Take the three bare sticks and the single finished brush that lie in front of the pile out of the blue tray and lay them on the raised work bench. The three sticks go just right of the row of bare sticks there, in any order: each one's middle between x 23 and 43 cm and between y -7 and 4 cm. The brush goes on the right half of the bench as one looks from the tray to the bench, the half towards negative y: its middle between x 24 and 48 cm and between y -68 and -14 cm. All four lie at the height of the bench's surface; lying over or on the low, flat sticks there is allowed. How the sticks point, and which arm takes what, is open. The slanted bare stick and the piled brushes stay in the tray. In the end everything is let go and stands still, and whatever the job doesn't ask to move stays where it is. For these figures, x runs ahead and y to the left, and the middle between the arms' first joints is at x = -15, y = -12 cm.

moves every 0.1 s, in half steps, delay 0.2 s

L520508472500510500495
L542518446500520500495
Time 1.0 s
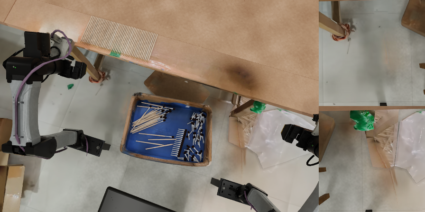C577 R628688270517588544594500465094 L414690339513588545595501469094

L569532408501540498493
L580534386503550497493
L585538381505560495493
L588542386505566495493
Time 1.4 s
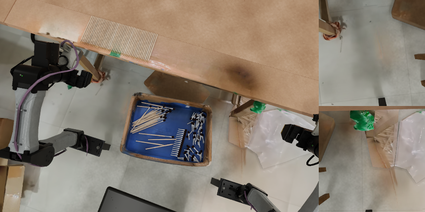C577 R628688270517588544594500465094 L422694330519589541590501457087

L584548395502568493493
L584550402502570493493
L581552405502570493493
L581552407502570493493
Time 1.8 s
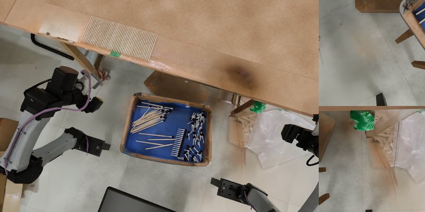C577 R628688270517588544594500465094 L436702310534588532568500427077

L581556407502568491493
L582558408502568491493
L587568407502568491493
L591572406503566489493
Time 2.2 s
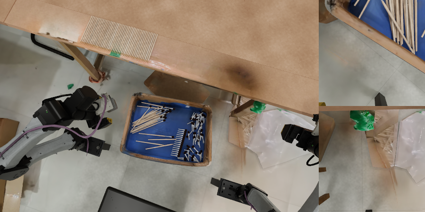C577 R628688270517588544594500465094 L448713294544588516534500406066

L593578414503560487493
L593580420502552485493
L585574439500536485493
L578568451500522485493
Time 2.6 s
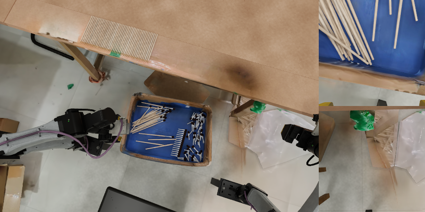C577 R628688270517588544594500465094 L460727277547588498497499400056

L566552468500510484493
L558544483500502485493
L540524496501498487493
L527508501501496489493
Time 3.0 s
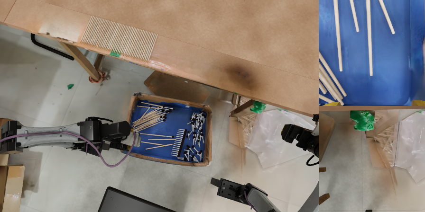C577 R628688270517588544594500465094 L469741269546588491482499402046

L517496502502498491493
L511498501500498494493
L504500501499498498493
L500502500500498500493
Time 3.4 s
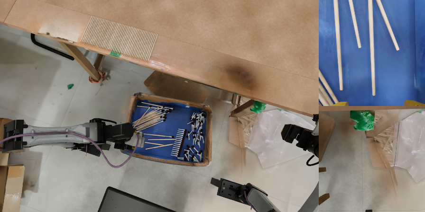C577 R628688270517588544594500465094 L473743269550586491483500401036

L498504499500498500493
L498504499500498500493
L498504501500498500495
hold
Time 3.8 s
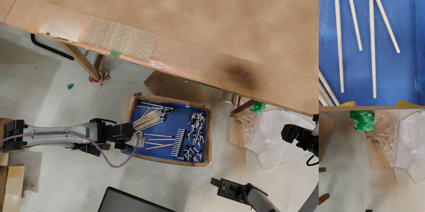C577 R628688270517588544594500465094 L474742269551586492483501401026

hold
hold
hold
hold
hold
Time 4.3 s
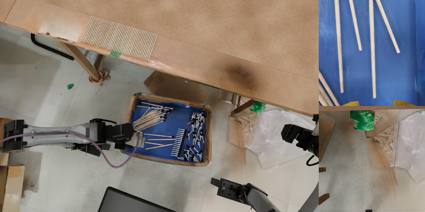C577 R628688270517588544594500465094 L473743269551586492483501401023

hold
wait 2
L518518497501500502500
L536536495502500506500
L544560495500500508500
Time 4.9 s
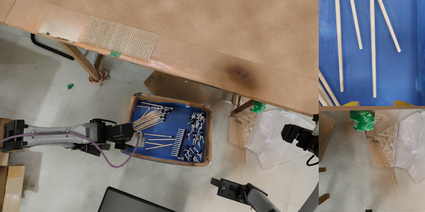C577 R628688270517588544594500465094 L473743269551586492484501401023

L547568496500500508500
L541560498
L531554498
L518544499
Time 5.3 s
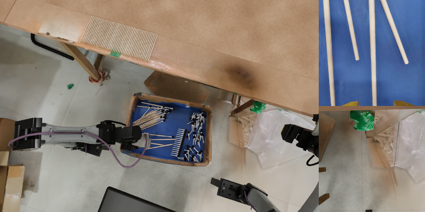C577 R628688270517588544594500465094 L478753268545589492484499401023

L516534500
L514526498
L512522499
L508516498
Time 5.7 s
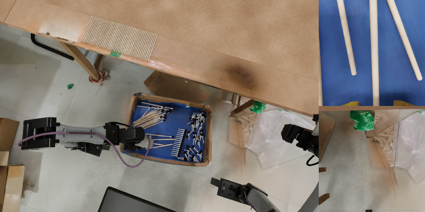C577 R628688270517588544594500465094 L480760268546589492484500401023

L501514498
L489514499501500504495
L484514500502500506495
L481514499500500506493
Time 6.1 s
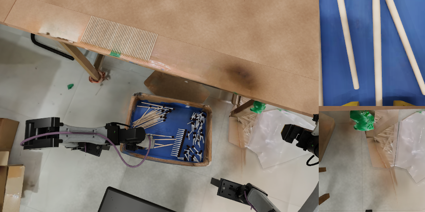C577 R628688270517588544594500465094 L482761268549587493484501401022

L481514499500500508493
L482514501500500508493
L484514500500500508495
L484516500500500508495
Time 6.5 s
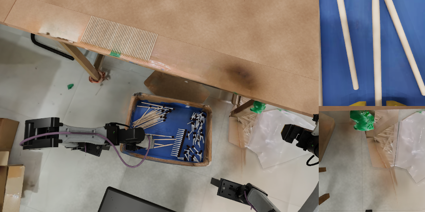C577 R628688270517588544594500465094 L482761268550586493484501401012

L484514500500500508495
L484514500501500510500
L484514500501500510500
L482514501501500510500
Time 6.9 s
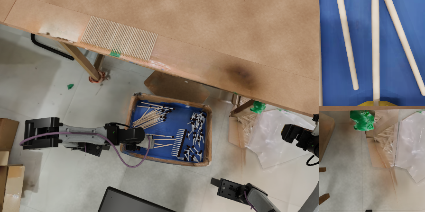C577 R628688270517588544594500465094 L482761268550586493484501401003

L483514498501502510500
L481490499501500510506
L481464499501500510500
L482428501500502508500
L492398500
L492392500
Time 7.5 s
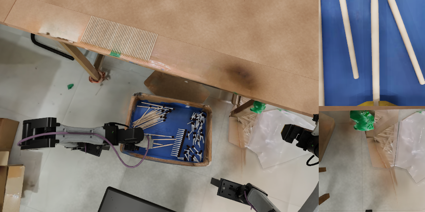C577 R628688270517588544594500465094 L480759268548587493485501401003

L481404497498502509500
L474460496500502515500
L472506495498502515500
L476524496500502515500
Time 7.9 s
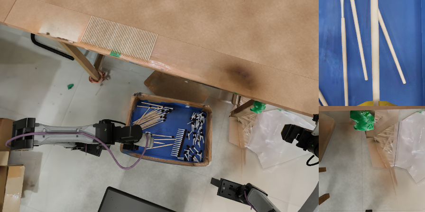C577 R628688270517588544594500465094 L482741268552585494485502401003

L483522498499502511500
L489514499500502508500
L491512498500502506500
L491512498500502506500
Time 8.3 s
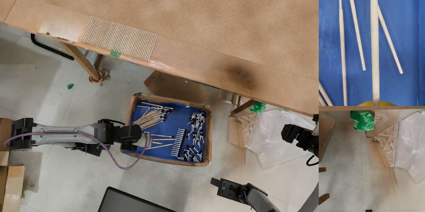C577 R628688270517588544594500465094 L480741268549587493485501401003

L491510498500502506500
L493510498500502506500
L493508498500502506500
L494508500500502506500
L494508500500502506500
L493508498500502506500
L493508498500502506500
L493508498500502506500
L494508500500502506500
L493508498500502506500
L493508498500502506500
L494472502500500506500
L495436505500498506500
L503382520499484504500
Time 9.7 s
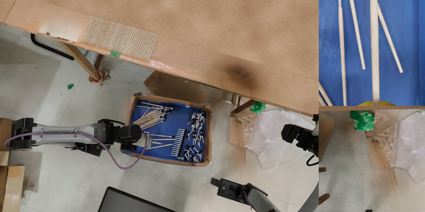C577 R628688270517588544594500465094 L480741268548587493485501401003

L507346535500470500500
R464506503500490500500 L501340560501454502500
R429514504500480500500 L491352577500442508500
R380524507500464500495 L488374596497434513500
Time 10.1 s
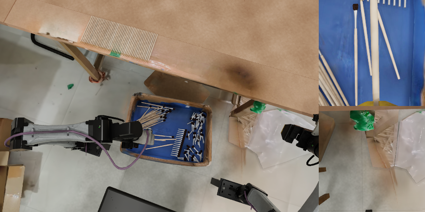C577 R628688270517588544594500465094 L484722271552585497492501400003

R356528504502456499495 L489394608496430517500
R346530505504448499493 L491410622496428517500
R349534508502444499493 L491416631496426516500
R356538511502442499493 L492434643495428514500
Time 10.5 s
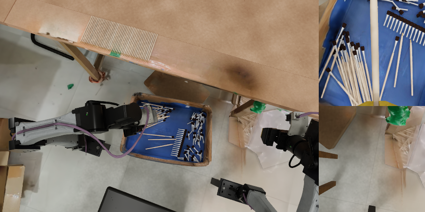C577 R606693271505589546599500489089 L487696286554583514524500403003

R359540514504440499493 L494450652495428514500
R361540515504438501493 L500486659497432511500
R364540517504436501493 L509510661496436509500
R363544521504432501493 L518538650498444509500
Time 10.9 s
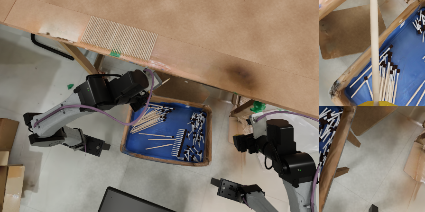C577 R580700272488589543597500526079 L490681311546583532559499419003

R358550518504428501493 L533546644500452506500
R353552516505424503493 L537558618501468504500
R349552515505424503493 L536562600503480503500
R344556514503422505493 L524564570502490506500
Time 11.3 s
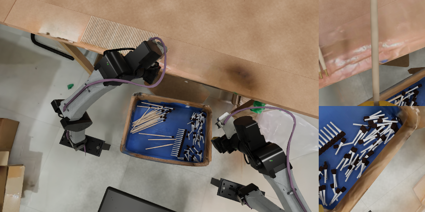C577 R557707274474590536582500558068 L496685335535583543579499439003

R340562513503420505493 L527556557501496504500
R338562513506422507493 L523550541499498504500
R334558514507424511493 L517546533497500505500
R340556513507432513493 L510540524495500505500
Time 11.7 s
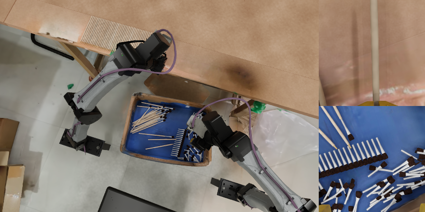C577 R533720275464591521554502584058 L500693345531584545583500444003

R348560513507438511493 L509536518495500505500
R372562509507456511493 L508538514495502505500
R390562506506472509493 L507538513495502505500
R420554502504486509493 L505530511
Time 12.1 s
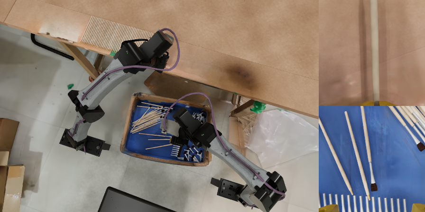C577 R509733277458590508525503597048 L501697348529585545584500445003

R435546505504492507493 L503520510
R456526507504496507493 L503516510
R472512505502498506493 L502516508
R484502502501500504493 L500516508
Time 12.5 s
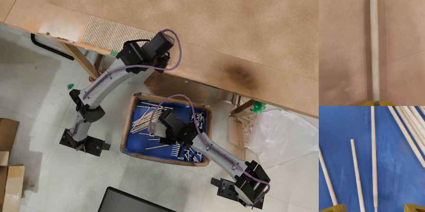C577 R498743277456590506516501599037 L502700348529585544584500445003

R487500499499500502493 L500516508
R491502496499500502493 L500518506
R491502496498500501494 L500516506
R491502496 L500518506
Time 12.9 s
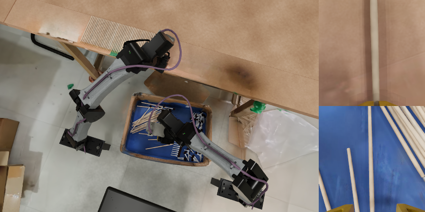C577 R497743278455589507516500599027 L502700349529585544584500445003

R493504496 L500514506
R493504496 L500514506
R493502496 L500514506
R493502496 L500512506
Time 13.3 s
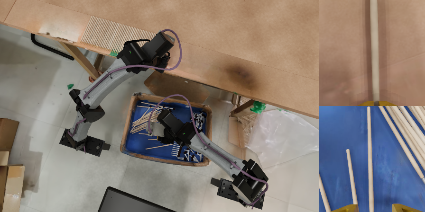C577 R496743278454589508516500599023 L502700349529585544584500445003

R493502496 L500512506
R493502496 L500514506
R493502496 L500512506
R495504495 L500514506
R497506495 L500512506
R498506494 L500512506
R501504496 L500512506
R501502496 L500512506
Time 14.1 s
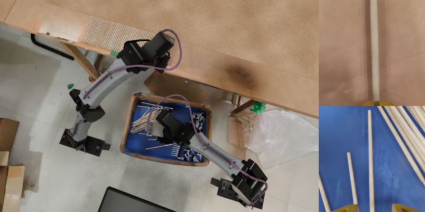C577 R496743278454589507516500599023 L502700349529585544584500445003

R501502496 L500512506
R501502496 L500512506
R501502496 L500512506
R501502496 L500512506
L500512506
L501512504
L501512504
L501510504
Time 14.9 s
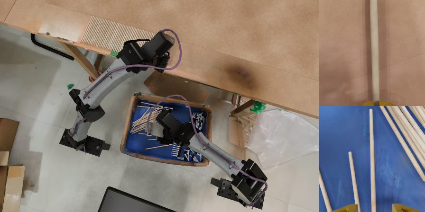C577 R496744277454589507516501599023 L502700349529585544584500445003

L501508504
L501506504
L501506502
L499508502
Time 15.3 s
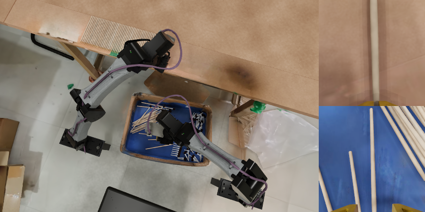C577 R496744277455589507516501599023 L502701349528586543583500445003

L498508501
L498508501
R481520505499498504500 L498508501499500502514
R463540508500498506500 L498508501499500502513
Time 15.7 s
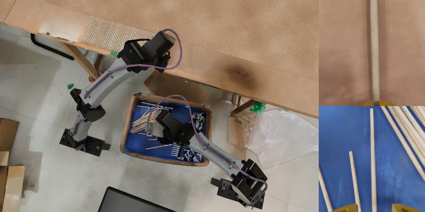C577 R496744277455589507516501599023 L503701349529585544583500445003

R453560510503498510500 L492480492502500499508
R452564513504498514500 L485452483506500498500
R462556512505500513500 L474422463509500496500
R476556510504500509500 L462402448511500495500
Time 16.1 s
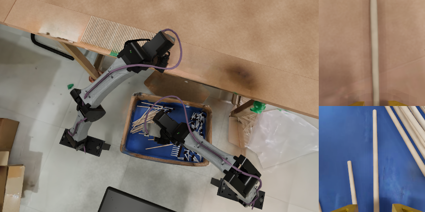C577 R492751277454589504515503599023 L502700349529585544583500445015

R486548508503500505500 L449416433508500500500
R491540504 L443416424508500498500
R495532503 L450446445506498498500
R498528501 L463482468502496501500
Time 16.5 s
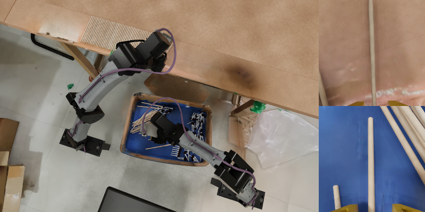C577 R488759278451587505515502599023 L499689343532583546583500444015

R503528497 L481504490
R507528496 L496508501
R513528493497502497495 L499496502
R514528492497502497495 L499492502503496497500
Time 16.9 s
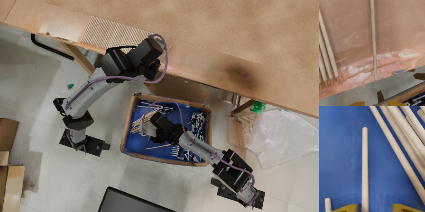C577 R486760279448585507514501599023 L494686337531583546582501443015

R518528491497502495493 L498492501
R522528488496500493493 L498492501
R524528488496500493494 L496492499
R528528489496502491500 L496494499
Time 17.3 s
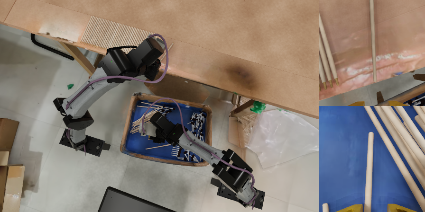C577 R486760280447584508514500599015 L494686337531583546582501443015

R528528489496502491495 L496494499
R528528489496502491495 L496494499
R530528488495502489495 L496490499
R530528488495502489500 L496488499
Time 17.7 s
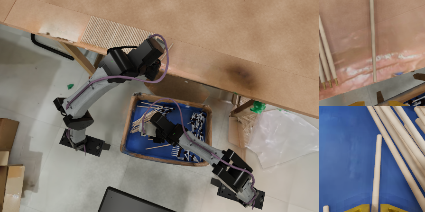C577 R485760280445583508514500599005 L495687337531583546582501443015

R530528488495502489500 L496488499
R530528488495502489500 L496488499
R530528488495502489506 L496488499
R530502488495502489500 L496488499
R530476490495502489500 L496488499
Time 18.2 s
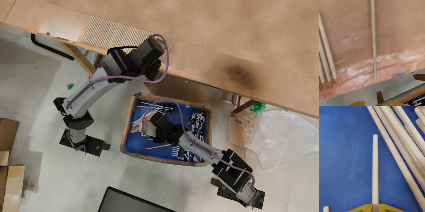C577 R485760280445583508514500599003 L495687337531583546583501444015

R529440491495502489500 L496488499
R525404493497502490500 L496488499
R517376502 L496488499
R505356513507502504500 L496488499
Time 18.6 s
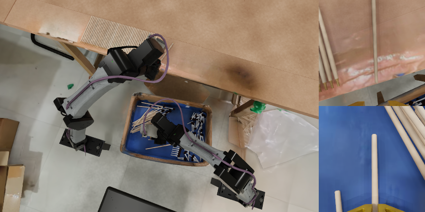C577 R488759277450586504514504599003 L494687338531583547583501444015

R500392515510500508500 L496488499
R499440513510500508500 L496488499
R501472510507500504500 L496488499
R499478511507500504500 L496488499
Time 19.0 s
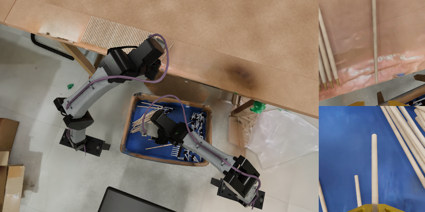C577 R489746276451587503514504599003 L494687338530583547583501444015

R495474514508500506500 L496490499
R493472514510500506500 L496490499
R493472514510500506500 L496490499
R494472516510500506500 L496490499
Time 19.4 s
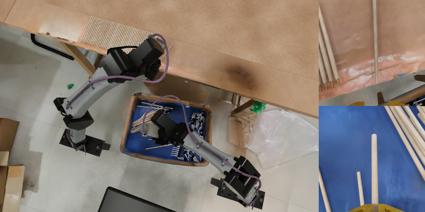C577 R490747276452588502514505599003 L494686338530583547583501444015

R496472516508500508500 L496490499
R494472516508500508500 L498490499
R493472514510500508500 L498490499
R491472515510500508500 L498490499
R491470515510500508500 L498490499
R492470517510500508500 L498490499
R492468519510500508500 L498492499
R492470519510500508500 L498492499
R492470517510500508500 L498492499
R492468517510500508500 L498492499
R492470517510500508500 L498492499
R492470517510500508500 L498492499
R496432517510502508500 L498492499
R503396518510502508500 L498492499
R524346521511514510500 L498492499
R543304524516524512500 L498492499
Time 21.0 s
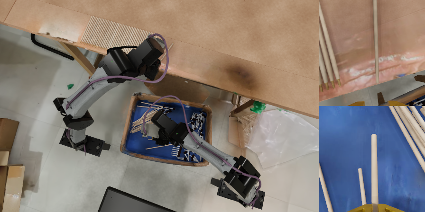C577 R491747275454589501515506599003 L494686338530583547583501445015

R581292524516536512500 L498492499
R604298525513544511500 L498492499
R626326525510552508500 L498494499
R637348524507556504500 L498494499
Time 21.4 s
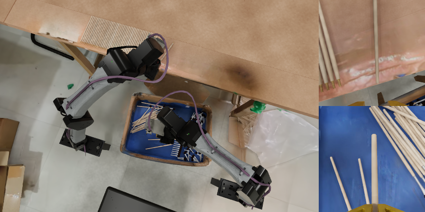C577 R498724277452587509524503597003 L494686338531583548583501445015

R646366528507560504500 L493492465
R651370531509562504500 L486488431
R657378540510562506500 L486496382500510500500
R659384546512562505500 L489504356499518498500
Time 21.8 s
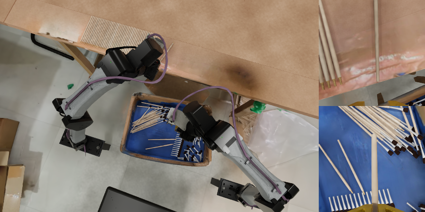C577 R519704282456586523550502587003 L493685336530582548583501445015

R659398556512562505500 L494532351500530500510
R659408562512560505500 L500552357499538498510
R654422574511556503500 L505578368500548500513
R648434585511552503500 L510588371499556498508
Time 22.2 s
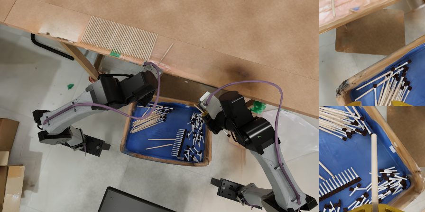C577 R545690291465586538575502566003 L490686311536583543575501433022

R632460608509548502500 L515600376499564496512
R621482622504544501500 L520606377498568494508
R592498633507536502500 L524616386498568492511
R571506639511530501500 L527620390498568492508
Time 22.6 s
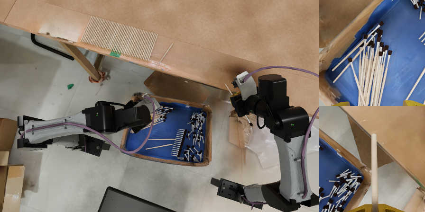C577 R569682307477584549591501541003 L487702290544584531553503415037

R540518622515518502500 L533622403498562492509
R520524610519510503500 L537620414497558490505
R509526582517506502500 L541608434497542488500
R503516576516504500500 L545600449495530489500
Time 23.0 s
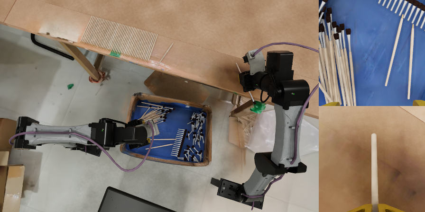C577 R580689327483584551596503528003 L487723274550585515524503403050

R504510563515504500500 L547584465496520491500
R505506550512504499500 L543576476496514493500
R505494536512504499500 L531550484498510494500
R506486530512502497500 L521528484497508497500
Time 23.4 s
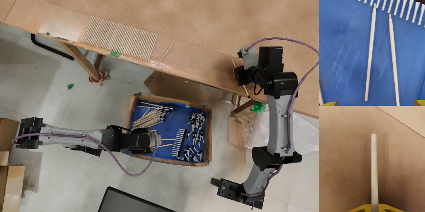C577 R579697335483585550596503527003 L491738268554584508512501401051

R505486528514502496500 L511516487498508499500
R507492525512504497500 L505518488499506502500
R509490518512504497500 L501520489499506504500
R510484514512504499500 L499522490499506504500
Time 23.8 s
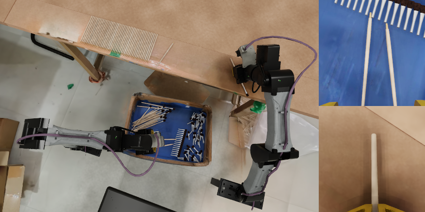C577 R579700338483585550596503527003 L494740267557582507511501401051

R509484512510504497500 L497522490497506505500
R509484510510504497500 L498524492498506507500
R509484510510504497500 L496524491498506507500
R511484510508504498500 L496524491498506507500
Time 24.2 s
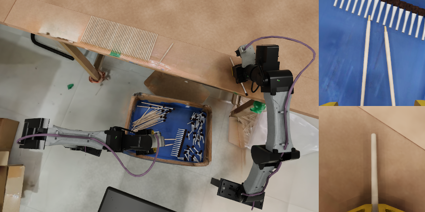C577 R579700338483584551596503527003 L494740267558581507510501401051

R509484510508502498500 L496524491498506507500
R509484510508502498500 L496524493500506506500
R509484510508502498500 L496524493500506506500
R509484510508504498500 L496524493498506507500
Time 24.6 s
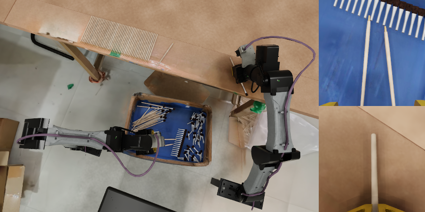C577 R579700338483584552596503527003 L494740267558581507510501401051

R509484510508502498500 L496524491498506507500
R509484510508502498500 L496524491498506507500
R509484510508504498500 L496524491498506507500
R509484510508502498514 L513540493499506504500
R509484510508502498513 L531558494499506502500
R513456501512504499508 L544576495500506500500
R514428490516504500500 L546584494499506498500
R521398468521502501500 L540580494498506494500
R525378452523502502500 L536578495498504494500
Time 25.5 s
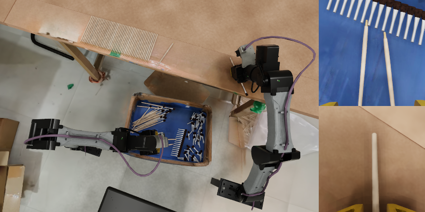C577 R579699338483584551596503527016 L499747267558581507510501400051

R530378432521502501500 L526570495498504494500
R531370422521502501500 L517566495
R521404439521500501500 L509554496
R513444463518498499500 L505548497
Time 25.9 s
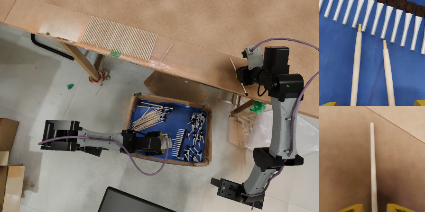C577 R582690332483583553597503525016 L504757266559580507509501400051

R506472484514498498500 L501542498
R504468509518498499500 L497544497499504504500
R505458519522498498500 L493540498499504504500
R506456515522498498500 L489536499498504507500
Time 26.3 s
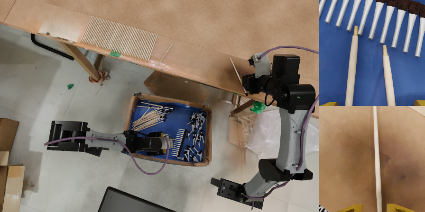C577 R584687323483584552597504525016 L505760266562578506509501400051

R505458513520498499500 L483536498498504509495
R505458511518498499500 L481536497499504511495
R506456509520498499500 L479534497499504511493
R506454509520498499500 L477534498499504511493
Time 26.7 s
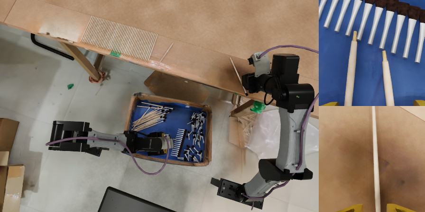C577 R584687324483583553597504525016 L506761266563577506509500400048

R506456509518498499500 L474532496499504511493
R506452507520498499500 L474530496499504511493
R506452507520498499500 L474530496499504511493
R506452507520498499500 L474530496499506511493
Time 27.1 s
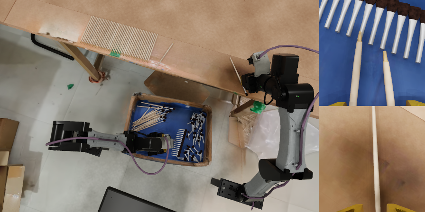C577 R583687325483583553597504525016 L506761266564577507510501400038

R506452507520498499500 L474530496499506511493
R506452507520498499500 L474530496499506513493
R505456505518498499500 L474530496499504513493
R505464503515498500500 L474530496499504513493
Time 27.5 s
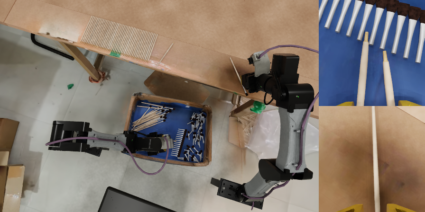C577 R584687325483582554597503525016 L506761266564577507509501400028

R502476501508500500500 L474530496499504513493
R501490502 L474530496499504513493
R499494504 L474530496499504513493
R499496502 L474530496499504513493
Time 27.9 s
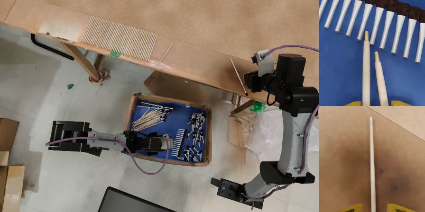C577 R584682325483579559597502526016 L506761266564577506509501400018

R499496504 L475530498499504513494
R499496502 L475530498499504513495
R499496504 L475530498499502513495
R499496502 L475530498499502513495
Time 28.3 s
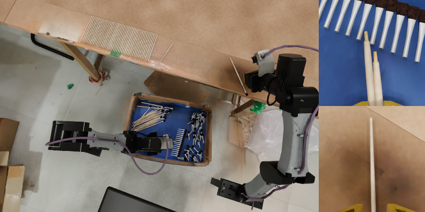C577 R584682325483579559597502526016 L506761266564576506509501400009

R501496502 L475530498499502513495
R501498502 L475530500499502513506
R501498502 L475502500499502513500
R499498502 L475474498499502513500
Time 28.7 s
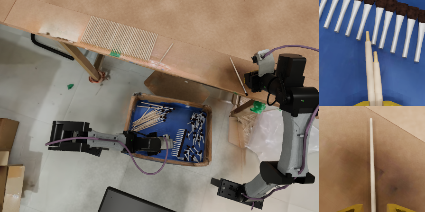C577 R584682325483578560597502526016 L506761266565576506509501400008

R499498504 L475436498499502513500
R501498502 L487398499500502506500
R501498502 L504374499
R499498502 L506374498
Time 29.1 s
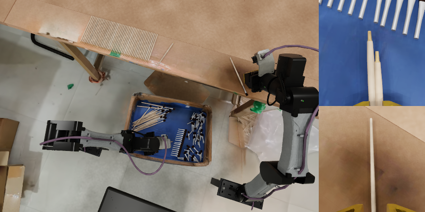C577 R584682325483578560597502526016 L502757266559581506508501400008

R499498502 L499434498
R501498502 L496490499
R501498504 L496514499
R499498502 L502510499
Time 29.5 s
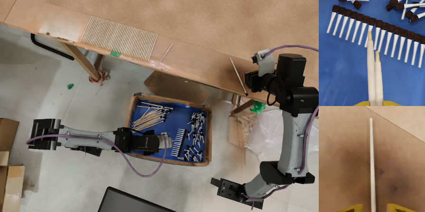C577 R584682325483578560597502526016 L503741266561579506508501400008

R499498502 L508504498
R501498502 L510500497
R501498502 L510502497
R501498502 L510500497
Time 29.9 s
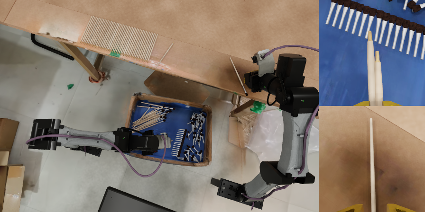C577 R584682325483578560597502526016 L501742266559580506508501400008

R499498502 L510500497
R499498502 L510500497
R501498504 L510500497
R499498502 L510500497
R499498502 L510500497
R501498502 L510498499
R499498502 L510494499
R499498502 L510492499
R501498502 L510492499
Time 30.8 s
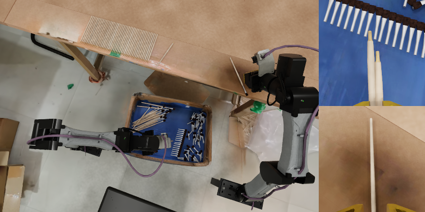C577 R584682325483578560597502526016 L501743266558581506508501400008

R501498502 L511458501
R499498502 L509424504499498496500
R499498504 L509374518498488494500
L502338532500478492500
R499498502 L490326556500466494500
R501498502 L475334573502458499500
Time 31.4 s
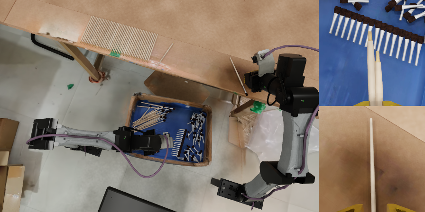C577 R584682325483578560597502526016 L504733266559580506509501400008

R501498502 L467356595502450506500
R501498502 L460372608502446508500
R499498502 L459394622503442510500
R499498502 L462412632501442512500
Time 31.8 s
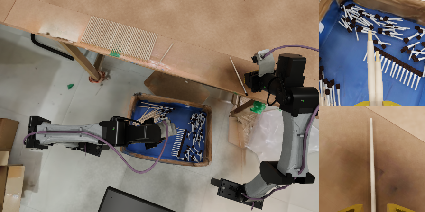C577 R584682325483578560597502526016 L505704276564575516527499404008

R499498502 L467432643501442512500
R501498502 L469442651501444510500
R501498502 L477462657501446510500
R501498502 L484478659500448508500
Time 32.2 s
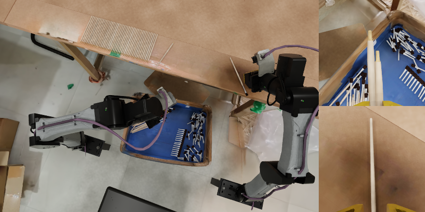C577 R584682325483578560597502526016 L504687298557575534553499415008

R499498502 L500500657500452508500
R499498502 L510516657500456506500
R499498502 L522530641502464501500
R501498502 L527540629506470498500
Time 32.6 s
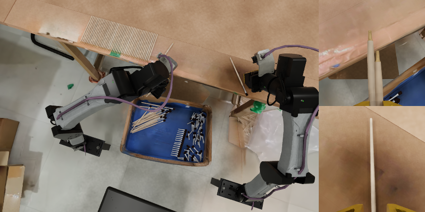C577 R584682325483578560597502526016 L505682324545576547573499432008

R499498502 L526546601506480500500
R499498502 L535538586507488496500
R499498502 L529532565505492497500
R501498502 L524526552503494497500
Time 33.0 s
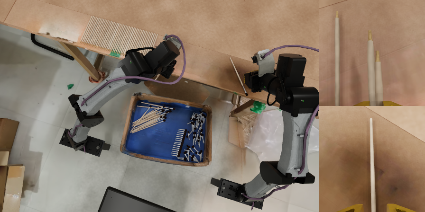C577 R584682325483578560597502526016 L510692344536577553582501442008

R501498504 L515518535503496497500
R501498504 L510514524
L506512515
L504508514499500498500
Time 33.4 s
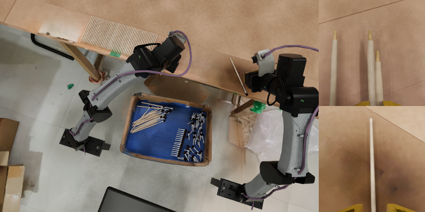C577 R584681325483578560597502526016 L514698351535577554583501444008

L501496512
R501504502 L499502511
R501506502 L498506509
R501506502 L498502507
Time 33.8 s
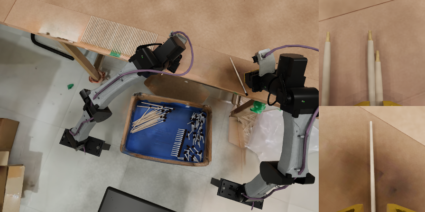C577 R584680325483578561597501526016 L515701352535577553583501444008

R501506502 L493502504500498500514
R501508502 L492504502501498502513
R501510502 L492502502499498502508
R501512502 L487502499
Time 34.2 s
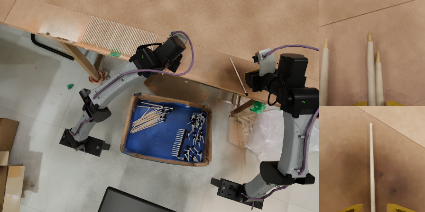C577 R584680325483577561597501526016 L516701353536576554583500444016

R501512502 L487504499
R501512502 L490502501
R501512502 L484474494502498499500
R501512502 L479448485506498498500
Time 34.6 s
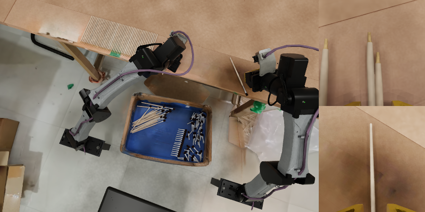C577 R584680325483577561597501526016 L516701353536576554583500444020

R501512502 L466418463509498496500
R501512502 L455390448513498493500
R501512502 L444386436511498493500
R501512502 L440388429509496494500
R501512502 L450434451507494496500
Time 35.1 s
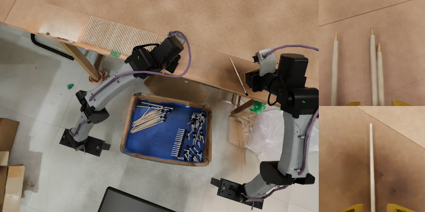C577 R584680325483577561597501526016 L513694349537575555582501443020

R501512502 L463478477504492499500
R502512501 L474498494504492499500
R502512501 L491490504505494497500
R501512502 L495474505508494492500
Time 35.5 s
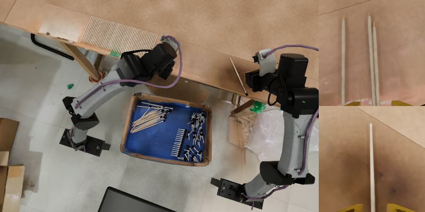C577 R584680325483577561597501526016 L507687340537574555582502442020

R501512502 L495464505508494490500
R501512502 L493464504508494490500
R501512502 L491468504506494492500
R501512502 L490468503506494492500
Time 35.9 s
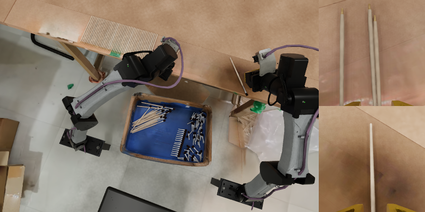C577 R584680325483577561597501526016 L508689341537575555582502443020

R501512502 L490468503506494492500
R502512501 L492468502506496492500
R501512502 L490468503506494492500
R501512502 L492468502506496492500
R501512502 L492468502506496492500
R502512501 L492468502506496492500
R502512501 L492468500506496492500
R502512501 L492468500506496492500
R501512502 L492468500506496492500
R501512502 L490470501507496494500
R501512502 L490470501507496494500
R501512502 L490472501507496494500
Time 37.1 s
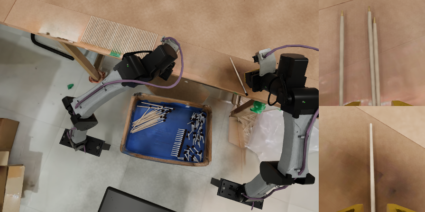C577 R584680325483577561597501526016 L508689341537574556582502443020

R501512502 L490472501505496495500
R502512501 L490472501505496495500
R502512501 L490474501505496495500
R501512502 L490474501505496495500
R501512502 L490474501505496495500
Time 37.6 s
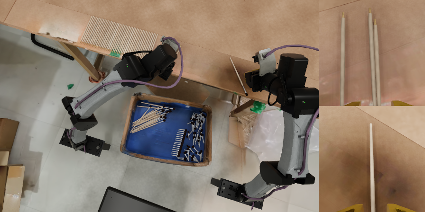C577 R584680325483577561597501526016 L508688341537574556582502443020

R501512502 L490474501505496495500
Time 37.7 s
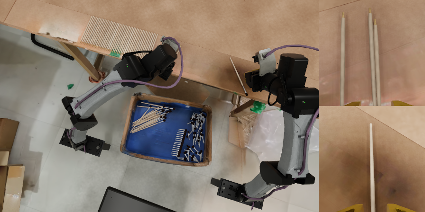C577 R584680325483577561597501526016 L508688341537574556582502443020

done
